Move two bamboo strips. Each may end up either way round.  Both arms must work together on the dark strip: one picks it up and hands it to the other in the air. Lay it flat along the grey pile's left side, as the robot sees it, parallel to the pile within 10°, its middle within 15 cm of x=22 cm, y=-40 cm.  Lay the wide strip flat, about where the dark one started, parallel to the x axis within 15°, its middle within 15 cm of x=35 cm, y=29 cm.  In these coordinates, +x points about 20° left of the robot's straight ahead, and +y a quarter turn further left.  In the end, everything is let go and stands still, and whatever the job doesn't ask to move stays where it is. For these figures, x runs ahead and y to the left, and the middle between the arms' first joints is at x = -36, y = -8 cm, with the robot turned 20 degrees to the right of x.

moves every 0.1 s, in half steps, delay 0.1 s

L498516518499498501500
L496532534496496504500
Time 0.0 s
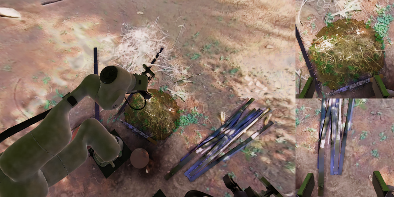C565 R602680232537588530565499424091e477635146 L499682350535589530565500424091e398632242

L493552555494494505495
L495564572493494507495
L497566576493494507495
L497568579493494510500
L496566582493494510500
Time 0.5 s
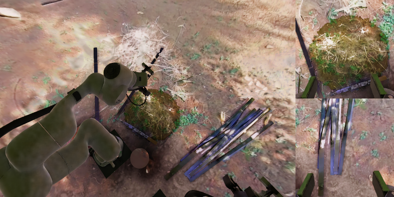C565 R602680232537588530565499424091e477635146 L497692359532591527569498428086e404625248

L496560582493494510500
L498558586493494510494
L498558589494494511494
L496556588494494511500
L498560589494494511500
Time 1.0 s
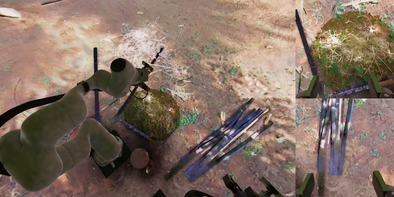C565 R602680232537588530565499424091e477635146 L495704371526593524573497432079e414615260

L496562590494494511500
L498560589493496510500
L496562590493496510494
L499562591493496510494
L503560586493494507500
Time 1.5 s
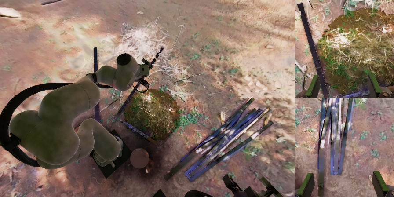C565 R602680232537588530565499424091e477635146 L492716384520596520576498435073e426609276

L509562587493494507500
L510564588491494505500
L510562585493496507500
L510564588493494507493
L509566590493494507493
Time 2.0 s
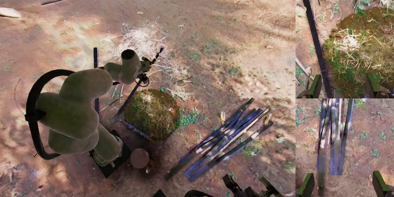C565 R602680232537588530565499424091e477635146 L491727396515598516579498439071e439609292

L509562587493494507500
L507564588493494507500
L507566591493494507500
L506564587493496507500
L505566588493496507494
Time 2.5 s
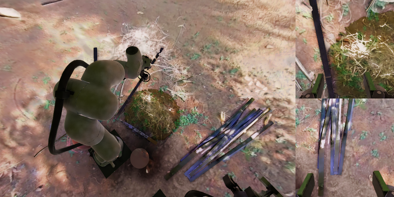C565 R602680232537588530565499424091e477635146 L490739409510599511583498444066e452613307

L502568588491494508494
L501564584490494507500
L499566582488494508500
L501566581487494507500
L504564578488496505500
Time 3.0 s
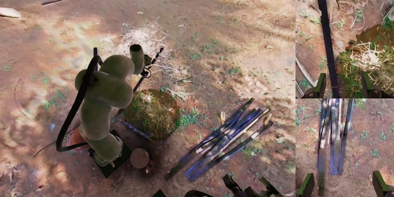C565 R602680232537588530565499424091e477635146 L488751422504600508585500448060e463621321

L505568577488496505495
L505572577489496502495
L507572572489496502500
L507576570490498501500
L508580568490498501500
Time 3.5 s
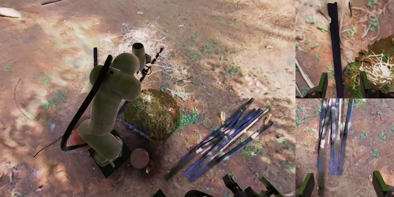C565 R602680232537588530565499424091e477635146 L487763433500600504587501451055e469633334

L509578563492498500500
L509576557493500498500
L509570549
L511562542
L513550535
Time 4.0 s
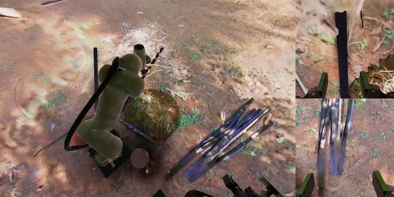C565 R602680232537588530565499424091e477635146 L486777441499600502588502452055e472645343

L513540529
L513530526
L512524522
L512520519
L511518517
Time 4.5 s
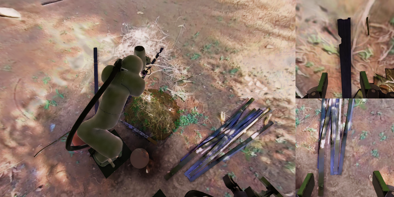C565 R602680232537588530565499424091e477635146 L486784444499600501588502452055e472652347

L512518516
L512518516
L511516515
L511510512
L511506509
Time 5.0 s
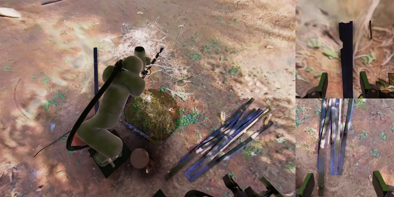C565 R602680232537588530565499424091e477635146 L486787446498600501588502452055e472654349

L512502508
L511500506
L511498506
L511498506
L511500506
L510500505
L510500505
L510500505
L511500503
L511500503
L511500503
L511500503
L511518503
L510538502
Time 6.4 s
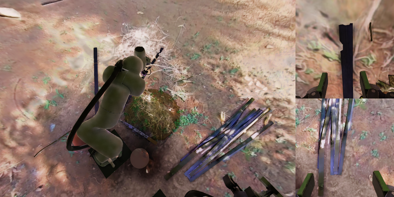C565 R602680232537588530565499424091e477635146 L487787446500600501588501452055e472656349

L507556502
L506564503
L504556507
L505546512
L505538514
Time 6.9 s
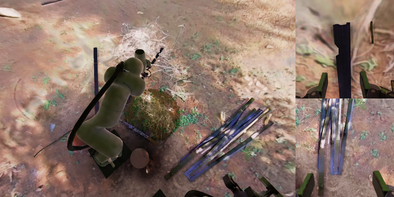C565 R602680232537588530565499424091e477635146 L487797445500600498588499452055e473661352

L506532516504498499500
L506524516
L504520516
L504520516506498500500
L505516514507498499500
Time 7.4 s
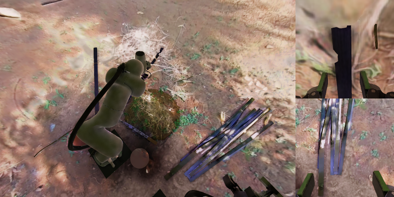C565 R602680232537588530565499424091e477635146 L487801445500600498588499452055e473665353

L504518513507498499500
L505520512
L504516513
L504512513
L504506513
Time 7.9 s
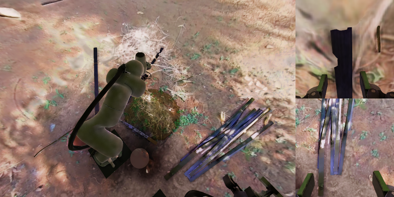C565 R602680232537588530565499424091e477635146 L487804445500600498588499452055e473667354

L504504513
L505502512
L505502512
L504502510
L504502510
L504502510
L504502510
L504502510
L502502509
L501502504
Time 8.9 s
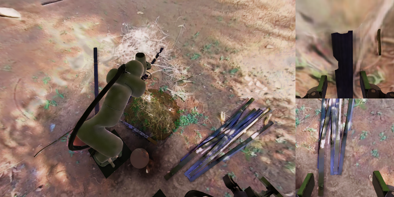C565 R602680232537588530565499424091e477635146 L488804446500600500588500452055e473667354

hold
hold
hold
L501498501500500500491
L500498500500500500491
L500498500499500501460
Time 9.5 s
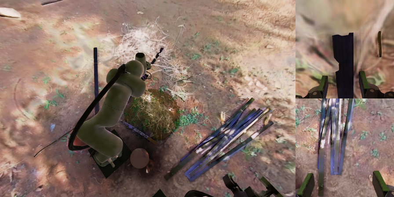C565 R602680232537588530565499424091e477635146 L488804447500600501588500452046e473668354

L500500497499500501460
L499502496497500500460
L499502493497500500467
L498504491497500500472
L498504491497500500472
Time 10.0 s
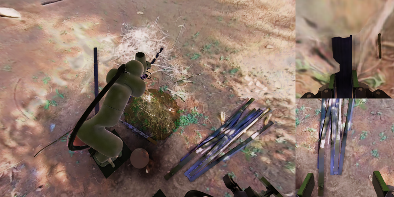C565 R602680232537588530565499424091e478635146 L488804448501600501588500452028e473667354

L498504491497500500472
L498504491
L498504491
L498504491
L498504491
R492512521500496500500 L498488491
R485522543500494500500 L498474491
R476534568500490500500 L498452491
R471542586500488500500 L498432491
R472544591501490501500 L498416491
R472544594501490501494 L499396487
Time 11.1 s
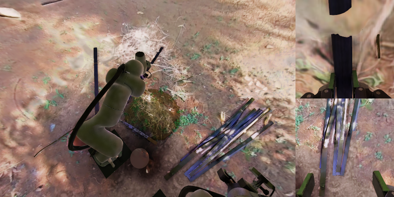C565 R598685242535588531570497429091e482632146 L488800449502600502588499452028e472665353

R473544592503490503494 L498384480
R472544591503490503495 L495378477496500504490
R472544591503490503500 L509384465495500507490
R471544592503490503500 L522392453497498508490
R472544591503490503500 L535404443497496508490
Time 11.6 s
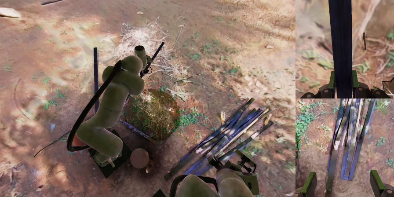C565 R593692257532589533576497435085e490625149 L492784449504600501588497453028e472656349

R471544592503492503495 L547420435497494508490
R472544594501492501495 L553432430497494508490
R472542594501492501500 L551442431497494508490
R473540595501490504500 L554448432497492508490
R473540598501490504500 L554452432500492508490
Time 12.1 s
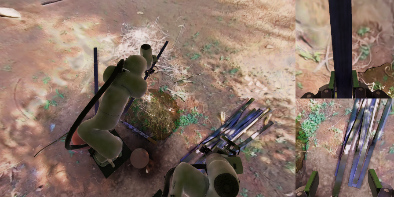C565 R587701272529589535581497441079e499617157 L505776440504600501590497456028e476648343

R473538598501490504500 L554454434500492508490
R473540601501490504495 L555456436500492508490
R473540601501490504495 L555456439500492508490
R473540598501490504500 L554456440501492507490
R472540599501492504500 L554456440501492507490
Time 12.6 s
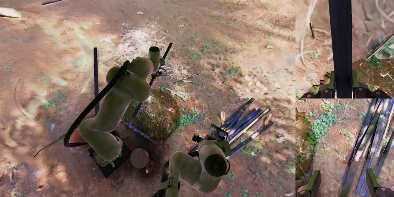C565 R582709287526590536585497448074e509611169 L520773430503600500592497460028e481644337

R473542601501492504500 L554456440501492507490
R473540601501492504500 L552456441501492507490
R473542601501490504500 L554456440501492507490
R473542601503490503500 L554456440500492508490
R476542598501490501500 L552456441500492508490
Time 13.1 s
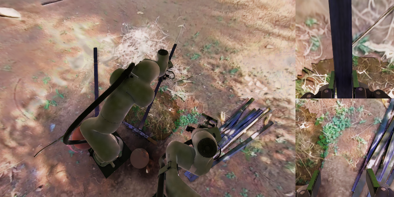C565 R576716303521590538589498455074e518608184 L534770421504600500593497464028e485642331

R474542599501490501493 L553456443500492508490
R477542600501490501493 L555456444501492507490
R480542597501490501495 L555456447501492507490
R483542597501490501500 L559456449501492507490
R483542597501490501500 L560456450501492507490
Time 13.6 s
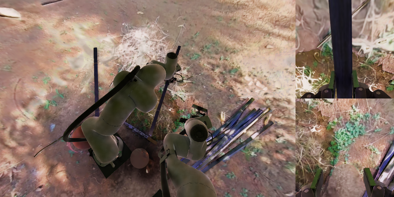C565 R570724318517590539593498463067e528609199 L548767410503600499595497469028e489641326

R483542597503490503500 L560456453501492507490
R482542598503492503496 L561456455503492506490
R480542600501492504500 L563456456503492506490
R477542600501490504500 L563458456503492506490
R474544602501490504500 L551462464502494509490
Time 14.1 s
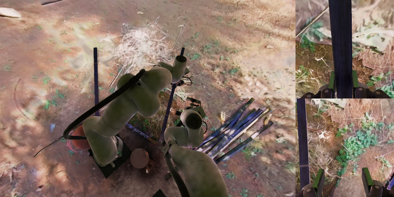C565 R566732333514591540595499470063e537614213 L561764401503600499596496473028e493641322

R474546602501492501500 L542464472502494509490
R477546600501492501500 L533468480504496507490
R483546594 L519474491503496506490
R492544586 L507480499503498506490
R498540575 L498484504503498506490
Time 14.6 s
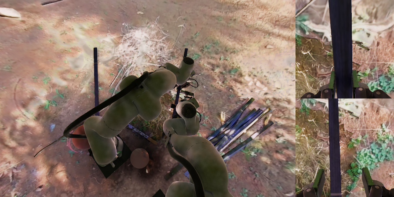C565 R560740349509591541597501476063e543621226 L568761396503600499597497475028e495641319

R501534564 L497484506503500506490
R503526551 L497484506503500506490
R504520540 L497484506503500506490
R506516533 L497484506503500506490
R506512527 L497484506503500506490
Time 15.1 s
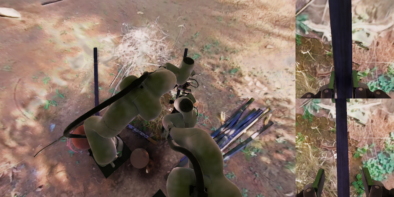C565 R559745358509590542597502476063e545628234 L568761396503600499597497475028e495641319

R506512522 L497484506503500506490
R505512520 L498488504
R506512519 L497492503
R506510516 L497496500
R508506512 L497498500
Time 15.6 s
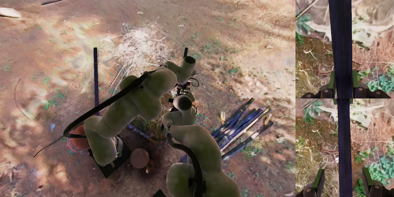C565 R558747361508590542597502477063e546630237 L568759397501600499597499475028e495641319

R508504506
R508502503
R508500500
R508500500
R508500500
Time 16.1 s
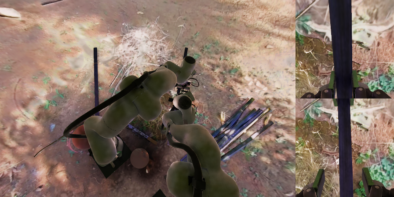C565 R558748362508590542597502476063e546631238 L568759397501600500597499475028e495641319

R507500499
R507500499
R507502499
R507502499
R507502499
R507500499
R507500499
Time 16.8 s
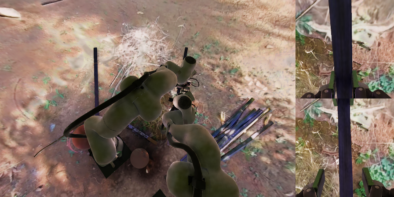C565 R558748362509590542597502476063e546631238 L568759397500600500597500475028e495641318

R506500500
R506500500
R504500499
R504500499
R507516507497500497495
R508534514497500497495
R509546519497502497494
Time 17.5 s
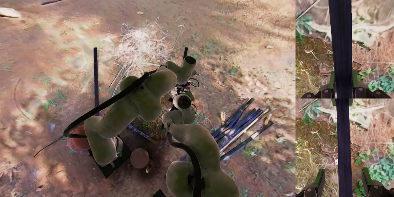C565 R559749363509591541597501476058e546632239 L568759397500600500597500475028e495641318

R507550523
R506544524
R506534524
R506524522
R508518520
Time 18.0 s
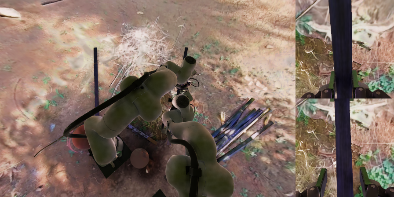C565 R559757365510591539597500476056e546637243 L568759397500600500597500475028e495641318

R508516517
R506516516
R506518516
R505514514
R504508513
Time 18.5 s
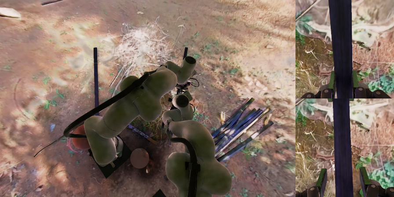C565 R560760367510592539597500476056e546640245 L568759397500600500597500475028e495641318

R502504511
R502500509
R501498507
R503498506
R503498506
R503500506
R504500504
R503500503
R501500504
R501498504
R501498504
R503498506
R504498504
R504498504503502500460
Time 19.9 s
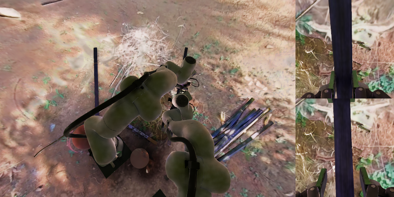C565 R560761368510591539597500476056e546641246 L568759397500600500597500475028e495641318

R503500503503500500460
R503500503503500500460
R503500503503500500460
R503500503503500500467
R501500504503500500472
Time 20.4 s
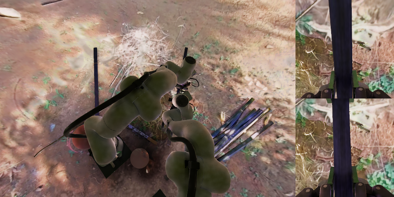C565 R560761368510591539597499476028e546641246 L568759397500600500597500475028e495641318

R501500504503500500472
R501500504503500500472
R501500504
R501500504
R501500504
R503498503
hold
L503500497
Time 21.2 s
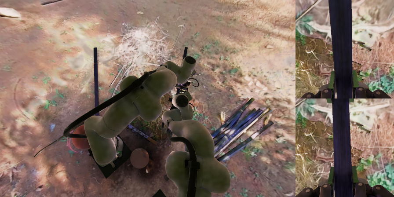C565 R560761368510591540597500476028e546641246 L568759397500600500597500475028e495641318

L503500497
L503500497
L503500497500500500534
L502500496500500500534
L502500496500500500534
L499500501500498500526
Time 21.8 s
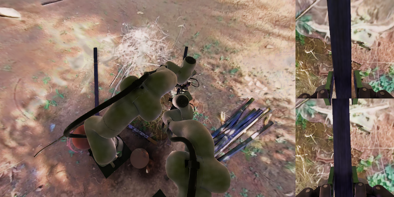C565 R560761368510591541597500476028e547641246 L569759396500600500597500475045e495641318

L496498504500498500517
L494498505500498500508
L494498505
L494498505
L494498505
L494498505
L494498505
L494498505
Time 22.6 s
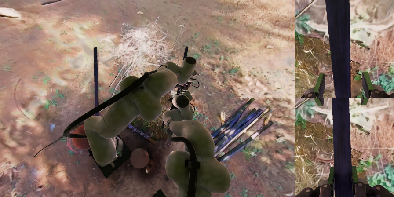C565 R561761368510591541597500476028e547641247 L568759396500600500597500475062e495641318

L496498504
L497472503
L499448499
L484426501
L466412501500498503500
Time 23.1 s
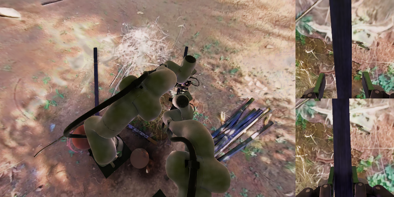C565 R560761368510591541597500476028e547641247 L568755397501600500597499476062e493638318

L456418502
R505500493500502500490 L430446504501496504500
R509502486500504500490 L412476505
R512502481500506500490 L399498506501496504500
R518506470500510500490 L393510508
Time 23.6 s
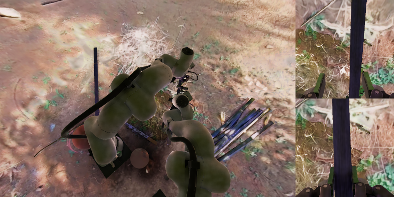C565 R561761368510591540597500475028e547641246 L558744400501600499598499481062e487631316

R523508457501512499490 L395512512504500502500
R526508452501512499490 L399512514506500500500
R525504447503512497490 L399512514506500500500
R524502446506512497490 L400510513506500500500
R522502444506514497490 L402510514506502500500
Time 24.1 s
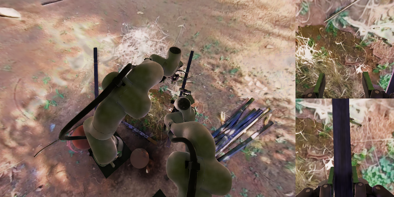C565 R566764361513592538595500467028e546639245 L539746403500600498599500486062e480626316

R522502442506514497490 L403508516507502499500
R522502442504514499490 L402508517507502499500
R522500444504514499490 L403508516507502499500
R524500443506514497490 L403508516506502500500
R524500443506514497490 L403508516506500500500
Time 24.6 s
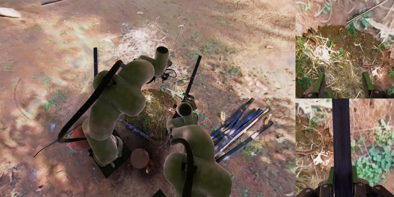C565 R571766353518591537591499459028e544637244 L521749406500600499599500490062e474623316

R521500443507512499490 L404506517506500500500
R519500444507512499490 L404506517507502502500
R522498444507512499490 L404506517507502502500
R521498446506514500490 L406508519507502502500
R521498446506514500490 L406508519507502499500
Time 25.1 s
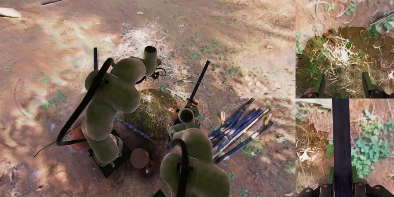C565 R577769343522591536587499451028e541635243 L503750409500600499600500494062e468621317

R521498446506514500490 L404508520507502499500
R522496447507512499490 L406506519506502500500
R521498449506512497490 L407506520506500500500
R521496449506512497490 L410506520506500500500
R519496450506514500490 L410508520507500499500
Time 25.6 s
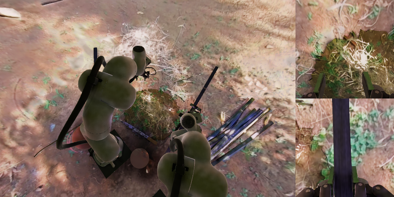C565 R582771334526590534582498443028e538634243 L485752413499600500600501498062e463620318

R519496450506514500490 L410508520507500499500
R523496449506514500490 L410508520506500497500
R523496449507514499490 L413508520
R522496450508514500490 L411508522506500497500
R523496451508514500490 L411508524506500497500
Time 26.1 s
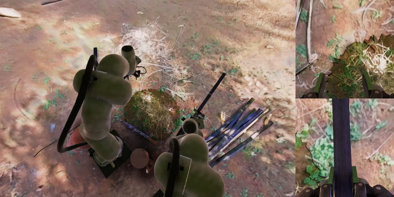C565 R587773325529590532577498436028e535633243 L467754416499600501600501502062e459619320

R523498454507514499490 L413510523506500500500
R526498454507514499490 L411512524506500500500
R526500454507514499490 L411516527506498500500
R526502457507514499490 L411518530
R527506459509514498490 L407520531506498500500
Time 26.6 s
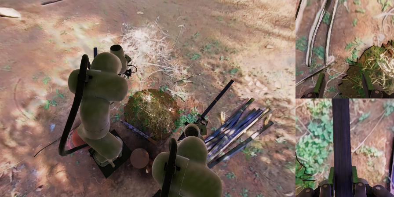C565 R592774316532590529571498429028e533633243 L450755418501600501600499506062e454620323

R529510460509514498490 L407520534
R530514462507514496490 L406520537506500503500
R528522466507512496490 L405520541506500503500
R527526470507510496490 L405520544506498503500
R527530473507510496490 L405520544
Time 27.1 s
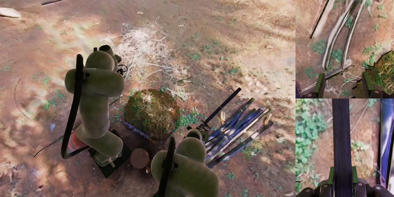C565 R596779307534590527565499424028e532635245 L432757420501600502599498510062e450621326

R523536481507508496490 L405520544504500504500
R522540488507506496490 L403522545504500504500
R520542495507504496490 L405522544503500503500
R518544502507502496490 L403524543503500503500
R515546511509500495490 L405528541503500503500
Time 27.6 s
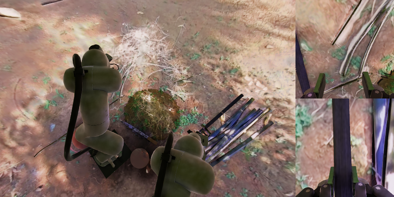C565 R597787302535590525561498421028e532642250 L414759424500600504599499514062e446625332

R515548516509500495490 L409530540501500501500
R515544519507498496490 L412536540
R515540519507498496490 L412542540500500500500
R515532519507498496490 L415548540
R515524519509500498490 L418558537
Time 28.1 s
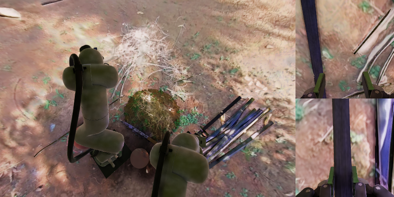C565 R597795302536590525561498421028e531649255 L396763428499600506598500518062e441630339

R516518518509500498490 L422566536
R516514518509500498490 L426570535499504499500
R515510516509500498490 L435576535
R515508516509500498490 L442574534
R514506515509500498490 L452568533
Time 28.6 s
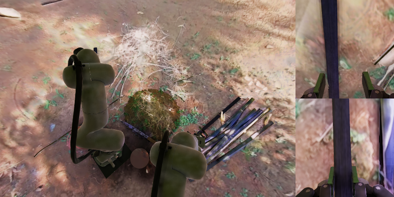C565 R597799302536590525561498421028e532653257 L383773430499600505598500520062e435639346

R514504515509498498490 L460560531
R514502515509498498490 L470550530500506500500
R514502515509498498490 L476544527500506500500
R514502515509500498490 L480538526500506500500
R514500515509500498490 L483534523501506499500
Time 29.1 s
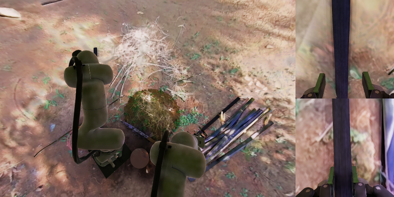C565 R597800302536590525561498421028e532655258 L377780432499600504598501520062e432645351

R512500513509500498490 L484532521501506499500
R512500513509498498490 L484530518501506499500
R512500513509498498490 L484530518501506499500
R512500513509500498490 L486528518501506499500
R514500512506500497490 L491524517501506499500
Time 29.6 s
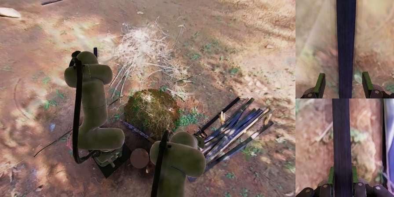C565 R597801303536590526561498421028e532655258 L374783433499600504598500520062e430648352

R514500512506500497490e513508502 L494520517501506499500
R514500512506500497490 L496518517501506499500
R512500510506498497490 L498516515501506499500
R511500509504496496490 L499516514
R510500507503494497490 L499516514
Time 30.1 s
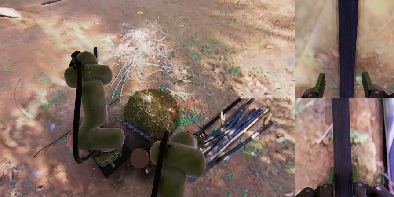C565 R598801303536589526559500419028e532655258 L374783433499600504598500519062e429649353

R510500507503494497490 L499516514
R511500506503494497490 L498514513
R511500506503494497490 L498514513
R511500506503494497490 L498514513
R511500506503494497490 L498514513
R511500506503494497490 L498514513
R511500506503494497490 L500514511
R508500506502496496490 L498512507
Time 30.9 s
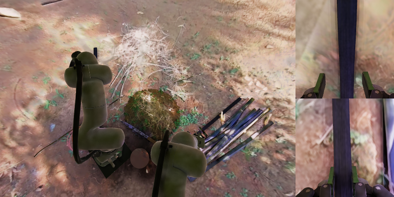C565 R598801303536589527560500420028e533656258 L374784434499600505598500518062e429650353

R508500506 L500508506
R508500506
R508500506
R507500505
R507500505 L500496497
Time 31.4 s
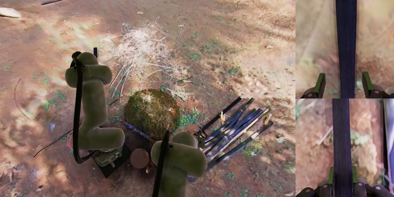C565 R598801304536589527560500420028e533656258 L373786435499600505599500517062e429652354

R506500503 L500496497
R504500502 L500496497
R504500502 L500496497
R504500502 L501496499
L503496497
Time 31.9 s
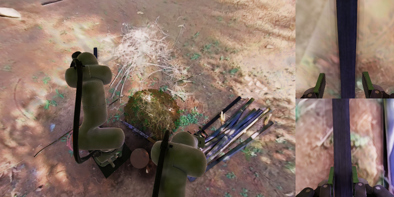C565 R599801304537589528561500421028e533656258 L373786435499600505599500517062e429652354

L503496497
L503498497
L503498497
L503498497
L503498497
L503498497
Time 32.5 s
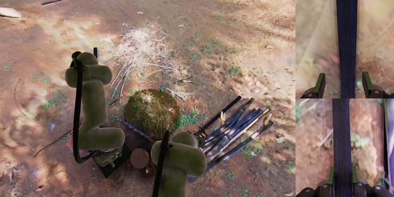C565 R599801304537588528561500421028e533656259 L373786435499600505599500517062e429652354

R501500499500500500520 L506516497
R501500499500500500520 L509534498
R501502499500500500520 L509554498500502500500
R501500499500500500513 L506568500
L500570506
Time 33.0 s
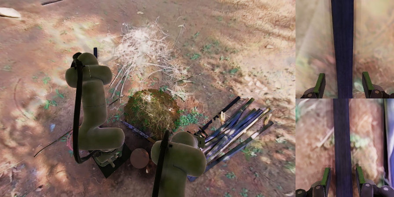C565 R599801304537588529561500421048e533657259 L376791434501600504599498516062e428654355

L493566510
R499478499 L490554512504502504500
R499458499 L488542514504502504500
R502428496 L488530514504502504500
R502402493 L488524514505500506500
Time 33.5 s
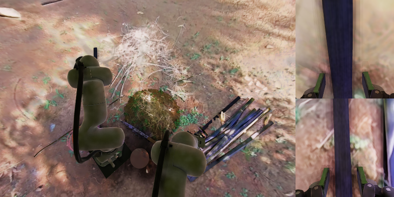C565 R600799305538588529561500421048e533655258 L376800433502600503599498515062e427660357

R496402487 L488518514505500506500
R500400470496500504500 L490514512505500506500
R506402459494500505500 L490510509504500504500
R512408451493500507500 L490506509504500504500
R524412443493500507500 L490506509504500504500
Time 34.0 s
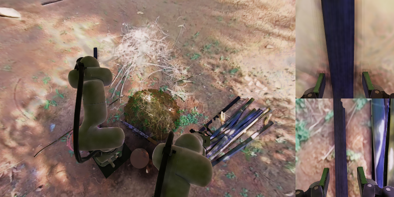C565 R605784305539587531562500421048e535644251 L376802434502600503599498515062e426662358

R534416439493500507500 L491504508504500504500
R538422438494500505500 L491506508504500504500
R540424437494500505500 L493506507504500504500
R540426437495500507500 L493506507504500504500
R535430441495500507500 L493506507504500504500
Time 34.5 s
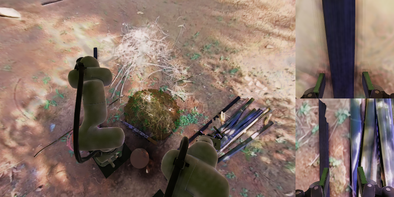C565 R616773297539587530561500421048e542634241 L376802434502600503599498516062e426662358

R531434445495500507500 L491506508504500504500
R519442453497498506500 L491506508504500504500
R509450462497498506500 L493504507
R500458467497498506500 L494504505
R494466473495498507500 L494504505
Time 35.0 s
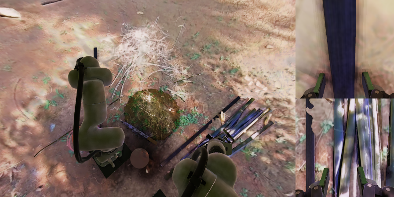C565 R625764291539587530561500421048e548627232 L376802434501600504599498516062e426662358

R488474478495498507500 L494504505
R488476478497498506500 L494504505
R490476480 L494504505
R491476478 L496502504
R491476478496500504500 L497502503
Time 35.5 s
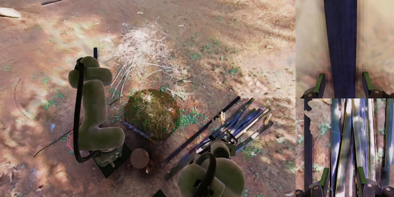C565 R627762289538587530561500421048e551625227 L375802435500600505599499516062e426662358

R493476477496500504500
R491478478
R487480482
R485484484
R481486485496498504500
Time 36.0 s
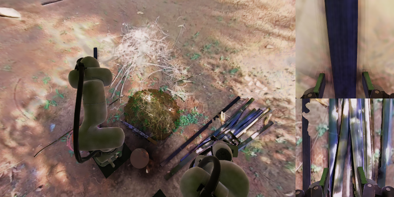C565 R629760288538587530561501421048e552624225 L375803435500600505599499516062e426663358

R481488485496498504500
R481488485
R482488486
R482488486
R482488486
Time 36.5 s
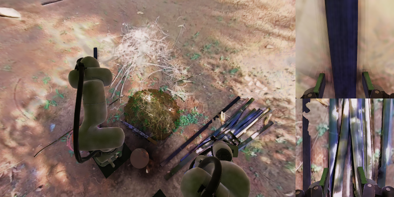C565 R628760288538588530561501421048e552624225 L375802435500600505599499516062e426663358

R484486485
R484486485
R485486487
R485490487
R485492489
R485494489
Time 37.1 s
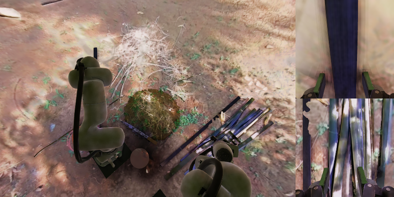C565 R628759288538588529561500421048e552623223 L375802435500600505599499516062e426663358

R486494488
R488494490
R488494490
R488492490
R488492490
R488492490
R488494490
R488494490
R489492491
R490494493
R490494493
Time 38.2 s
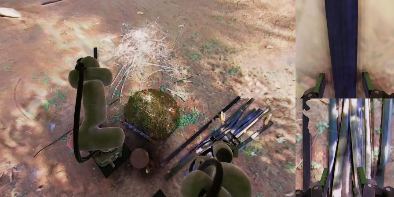C565 R627759287537588529562500421048e552622223 L375802435500600505599499516062e426663358

R490496493
R492496494
R492496494
R492496494
R492496494
R492496494
R492496494
R492496494
R493496495
R494496497
R497498497
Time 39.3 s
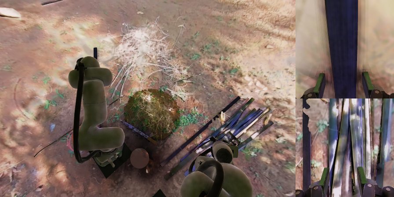C565 R626759286537589529562500421048e551622222 L375802435500600505599499516062e426663358

hold
hold
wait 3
L500498500500500500492
L500496500500500500492
L500496500500500500460
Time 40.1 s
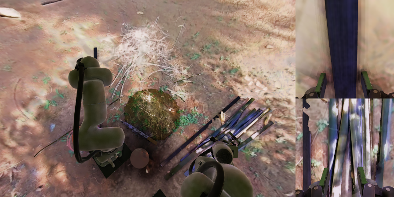C565 R626758286537589529562500421048e551621221 L375802435500600505599499516054e426663358

L500496500500500500460
L501498499499500501460
L500500494499500501460
L502502493499500501463
L502502493499500501463
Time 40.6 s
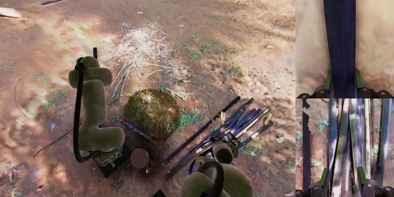C565 R626758286536589529562500421048e551621221 L375802436500600506599499515037e426662358

L502502493499500501463
L502502493
L502502493
L502502493
L502502493
L500486494
L500472494
L497444511
L496416528
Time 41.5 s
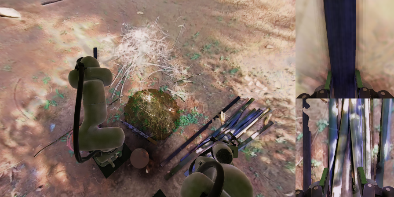C565 R626758286536589529561500421048e551621221 L375801436499600506599500515037e427661358

L495382548
L497360559
L524358559494504497490
L550366555493508498490
L578402535493512498490
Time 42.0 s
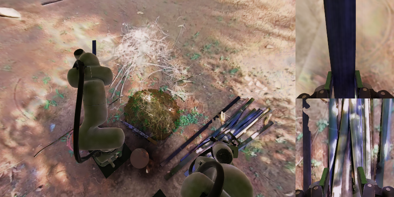C565 R626758286536589529561500421048e551621221 L376782447499600508599500512037e430656356

L591434517492514500490
L591458501492514500490
L590474485492514500490
L590478477492514500490
L589476476493514501490
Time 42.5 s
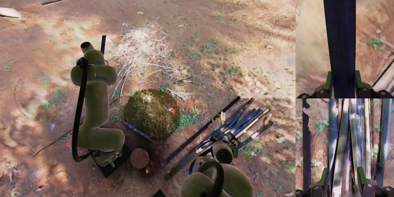C565 R626758286536589529561500421048e551621221 L394777451500600506600500500037e437651354

L592474478494514500490
L593472480496516501490
L590474483499514501490
L588474484499514501490
L588476484499514501490
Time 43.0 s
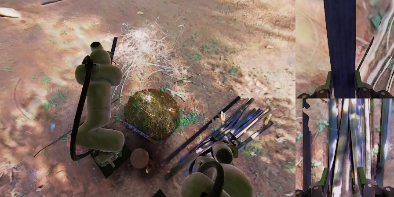C565 R626758286536589529561500421048e551621221 L412777449501600503599499489037e443648353

L587474485499514501490
L588474487500516503490
L588474487500516503490
L588476487500514503490
L588476487500514503490
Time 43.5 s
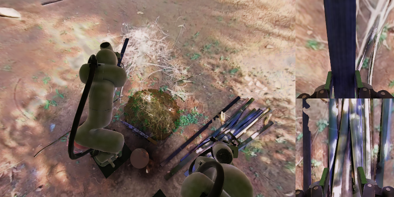C565 R626758286536589529561500421048e551621221 L430778448501600502597499477037e450646351

L587476488498514504490
L584476488498514504490
L585476490500514503490
L588476490499514501490
L584476491499514501490
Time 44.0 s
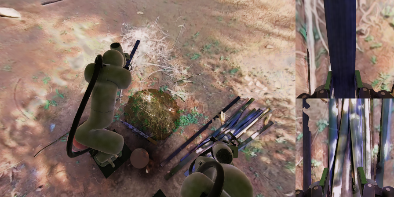C565 R626758286536589529561500421048e551621221 L449778446501600501594499466037e456645349

L584476491500514503490
L585476492500514503490
L584476494500514503490
L585478495500514503490
L586478500500514503490
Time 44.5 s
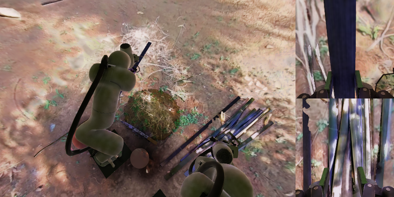C565 R626758286536589529561500421048e551621221 L466778444502600500589499455037e461645348

L583478502500514503490
L583490505498514504490
L582504506498514504490
L578516508498512504490
L556542511498508504490
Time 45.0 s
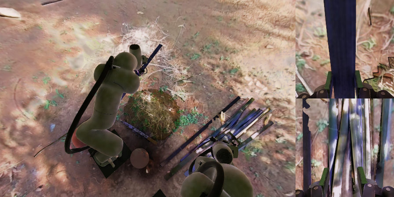C565 R626758286536589529561500421048e551621221 L484779442502600500584498445037e466647347

L538564514498506504490
L523574519
L509574524
L505566526
L502552528
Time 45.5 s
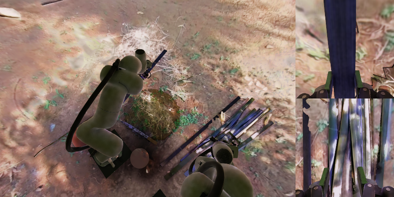C565 R626758286536589529561500421048e551621221 L489793440501600498582498442037e470655350

L502538528
L502522528
L503516527
L502510526
L503510524
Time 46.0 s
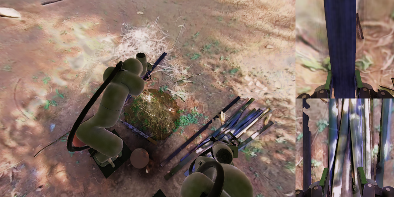C565 R626758286536589529561500421048e551621221 L489800441500600499581499442037e471661352

L502506523
L502508523
L502508523
L502510523
L502506523
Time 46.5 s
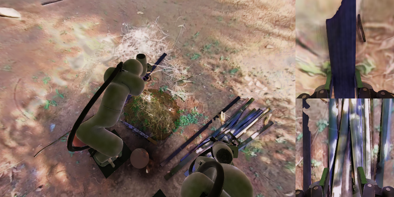C565 R626759286536589529561500421048e551621221 L489803441500600499581499442037e471663353

L502500523
L502498523
L502498523
L502498523
L502498523
L503498521
L504500516
L502500509
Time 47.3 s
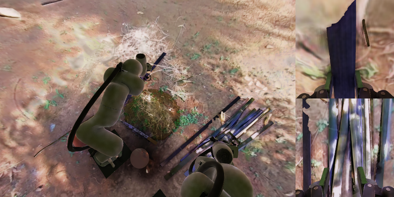C565 R626759286537589529561500421048e551621221 L489803443501600500582499443037e470664354

hold
hold
hold
hold
L500498500499500501519
L500498500499500501519
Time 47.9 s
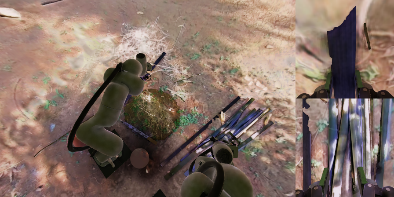C565 R626759286537589529561500421048e551621221 L489803444500600500582500443037e470665354

L500498497499500501519
L499500496499500501512
L498500491
L496500490
L496500490
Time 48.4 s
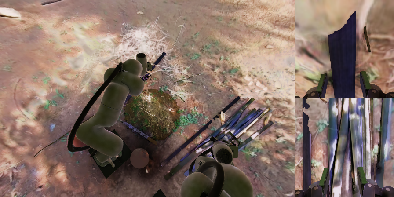C565 R626759286537589529561500421048e551621221 L490803445500600501582500443056e470664354

L495500491
L495500491
L495500491
L495500491
L495500491
L495480491
L495460491
L496426490
L493394487
L487368471
L478354455494500503500
L469352434494500503500
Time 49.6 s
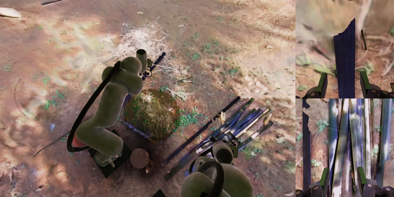C565 R626759286537589529561500421048e551621221 L490789447501600502582500443056e469656351

L464354419494500503500
L464366411494500503500
L464378408494500503500
L470402414494500503500
L475422422
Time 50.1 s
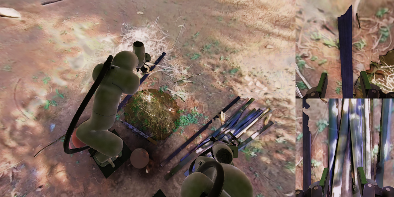C565 R626759286537589529561500421048e551621221 L485767441500600502582501443056e465640342

L483450437
L488470449
L490484460
L492490464
L493492469
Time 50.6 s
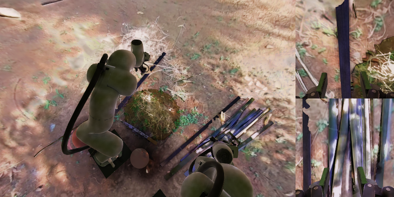C565 R626759286537589529561500421048e551621221 L484762436500600501582500443056e463634337

L494490470
L494488473
L494488473
L494488473
L495488474
L495488474
L495488474
L495488474
L495488474
L495488474
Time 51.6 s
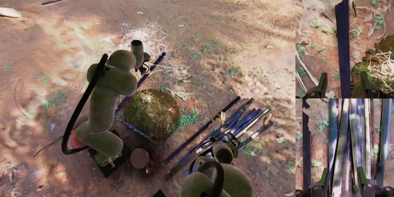C565 R626759286537589529561500421048e551621221 L484762435500600501582501443056e463633337

L497488481
L498492489
L497496494
L499500496
hold
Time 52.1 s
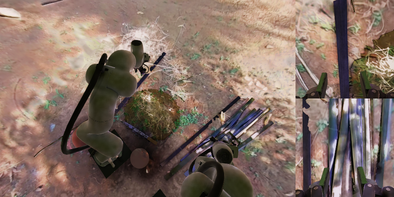C565 R626759286536589529562500421048e551621221 L483761433499600500582500443056e463632335

hold
hold
hold
hold
hold
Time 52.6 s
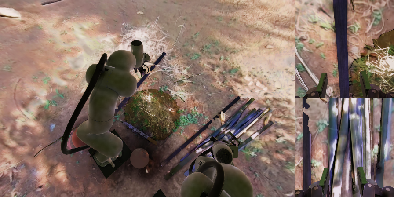C565 R626759286536589529562500421048e551621221 L483761433499600500582500443056e463632335

hold
hold
hold
hold
hold
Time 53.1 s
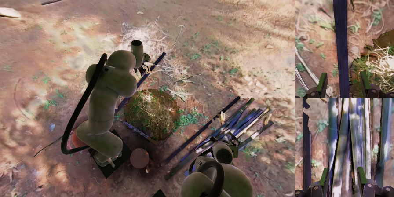C565 R626759286536589529562500421048e551621221 L483761433499600500582500443056e463632335

hold
hold
hold
hold
hold
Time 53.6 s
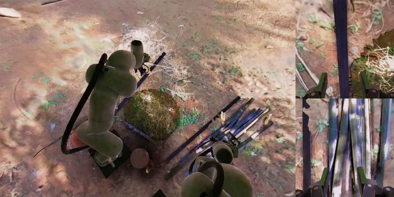C565 R626759286536589529562500421048e551621221 L483761433499600500582500443056e463632335

done
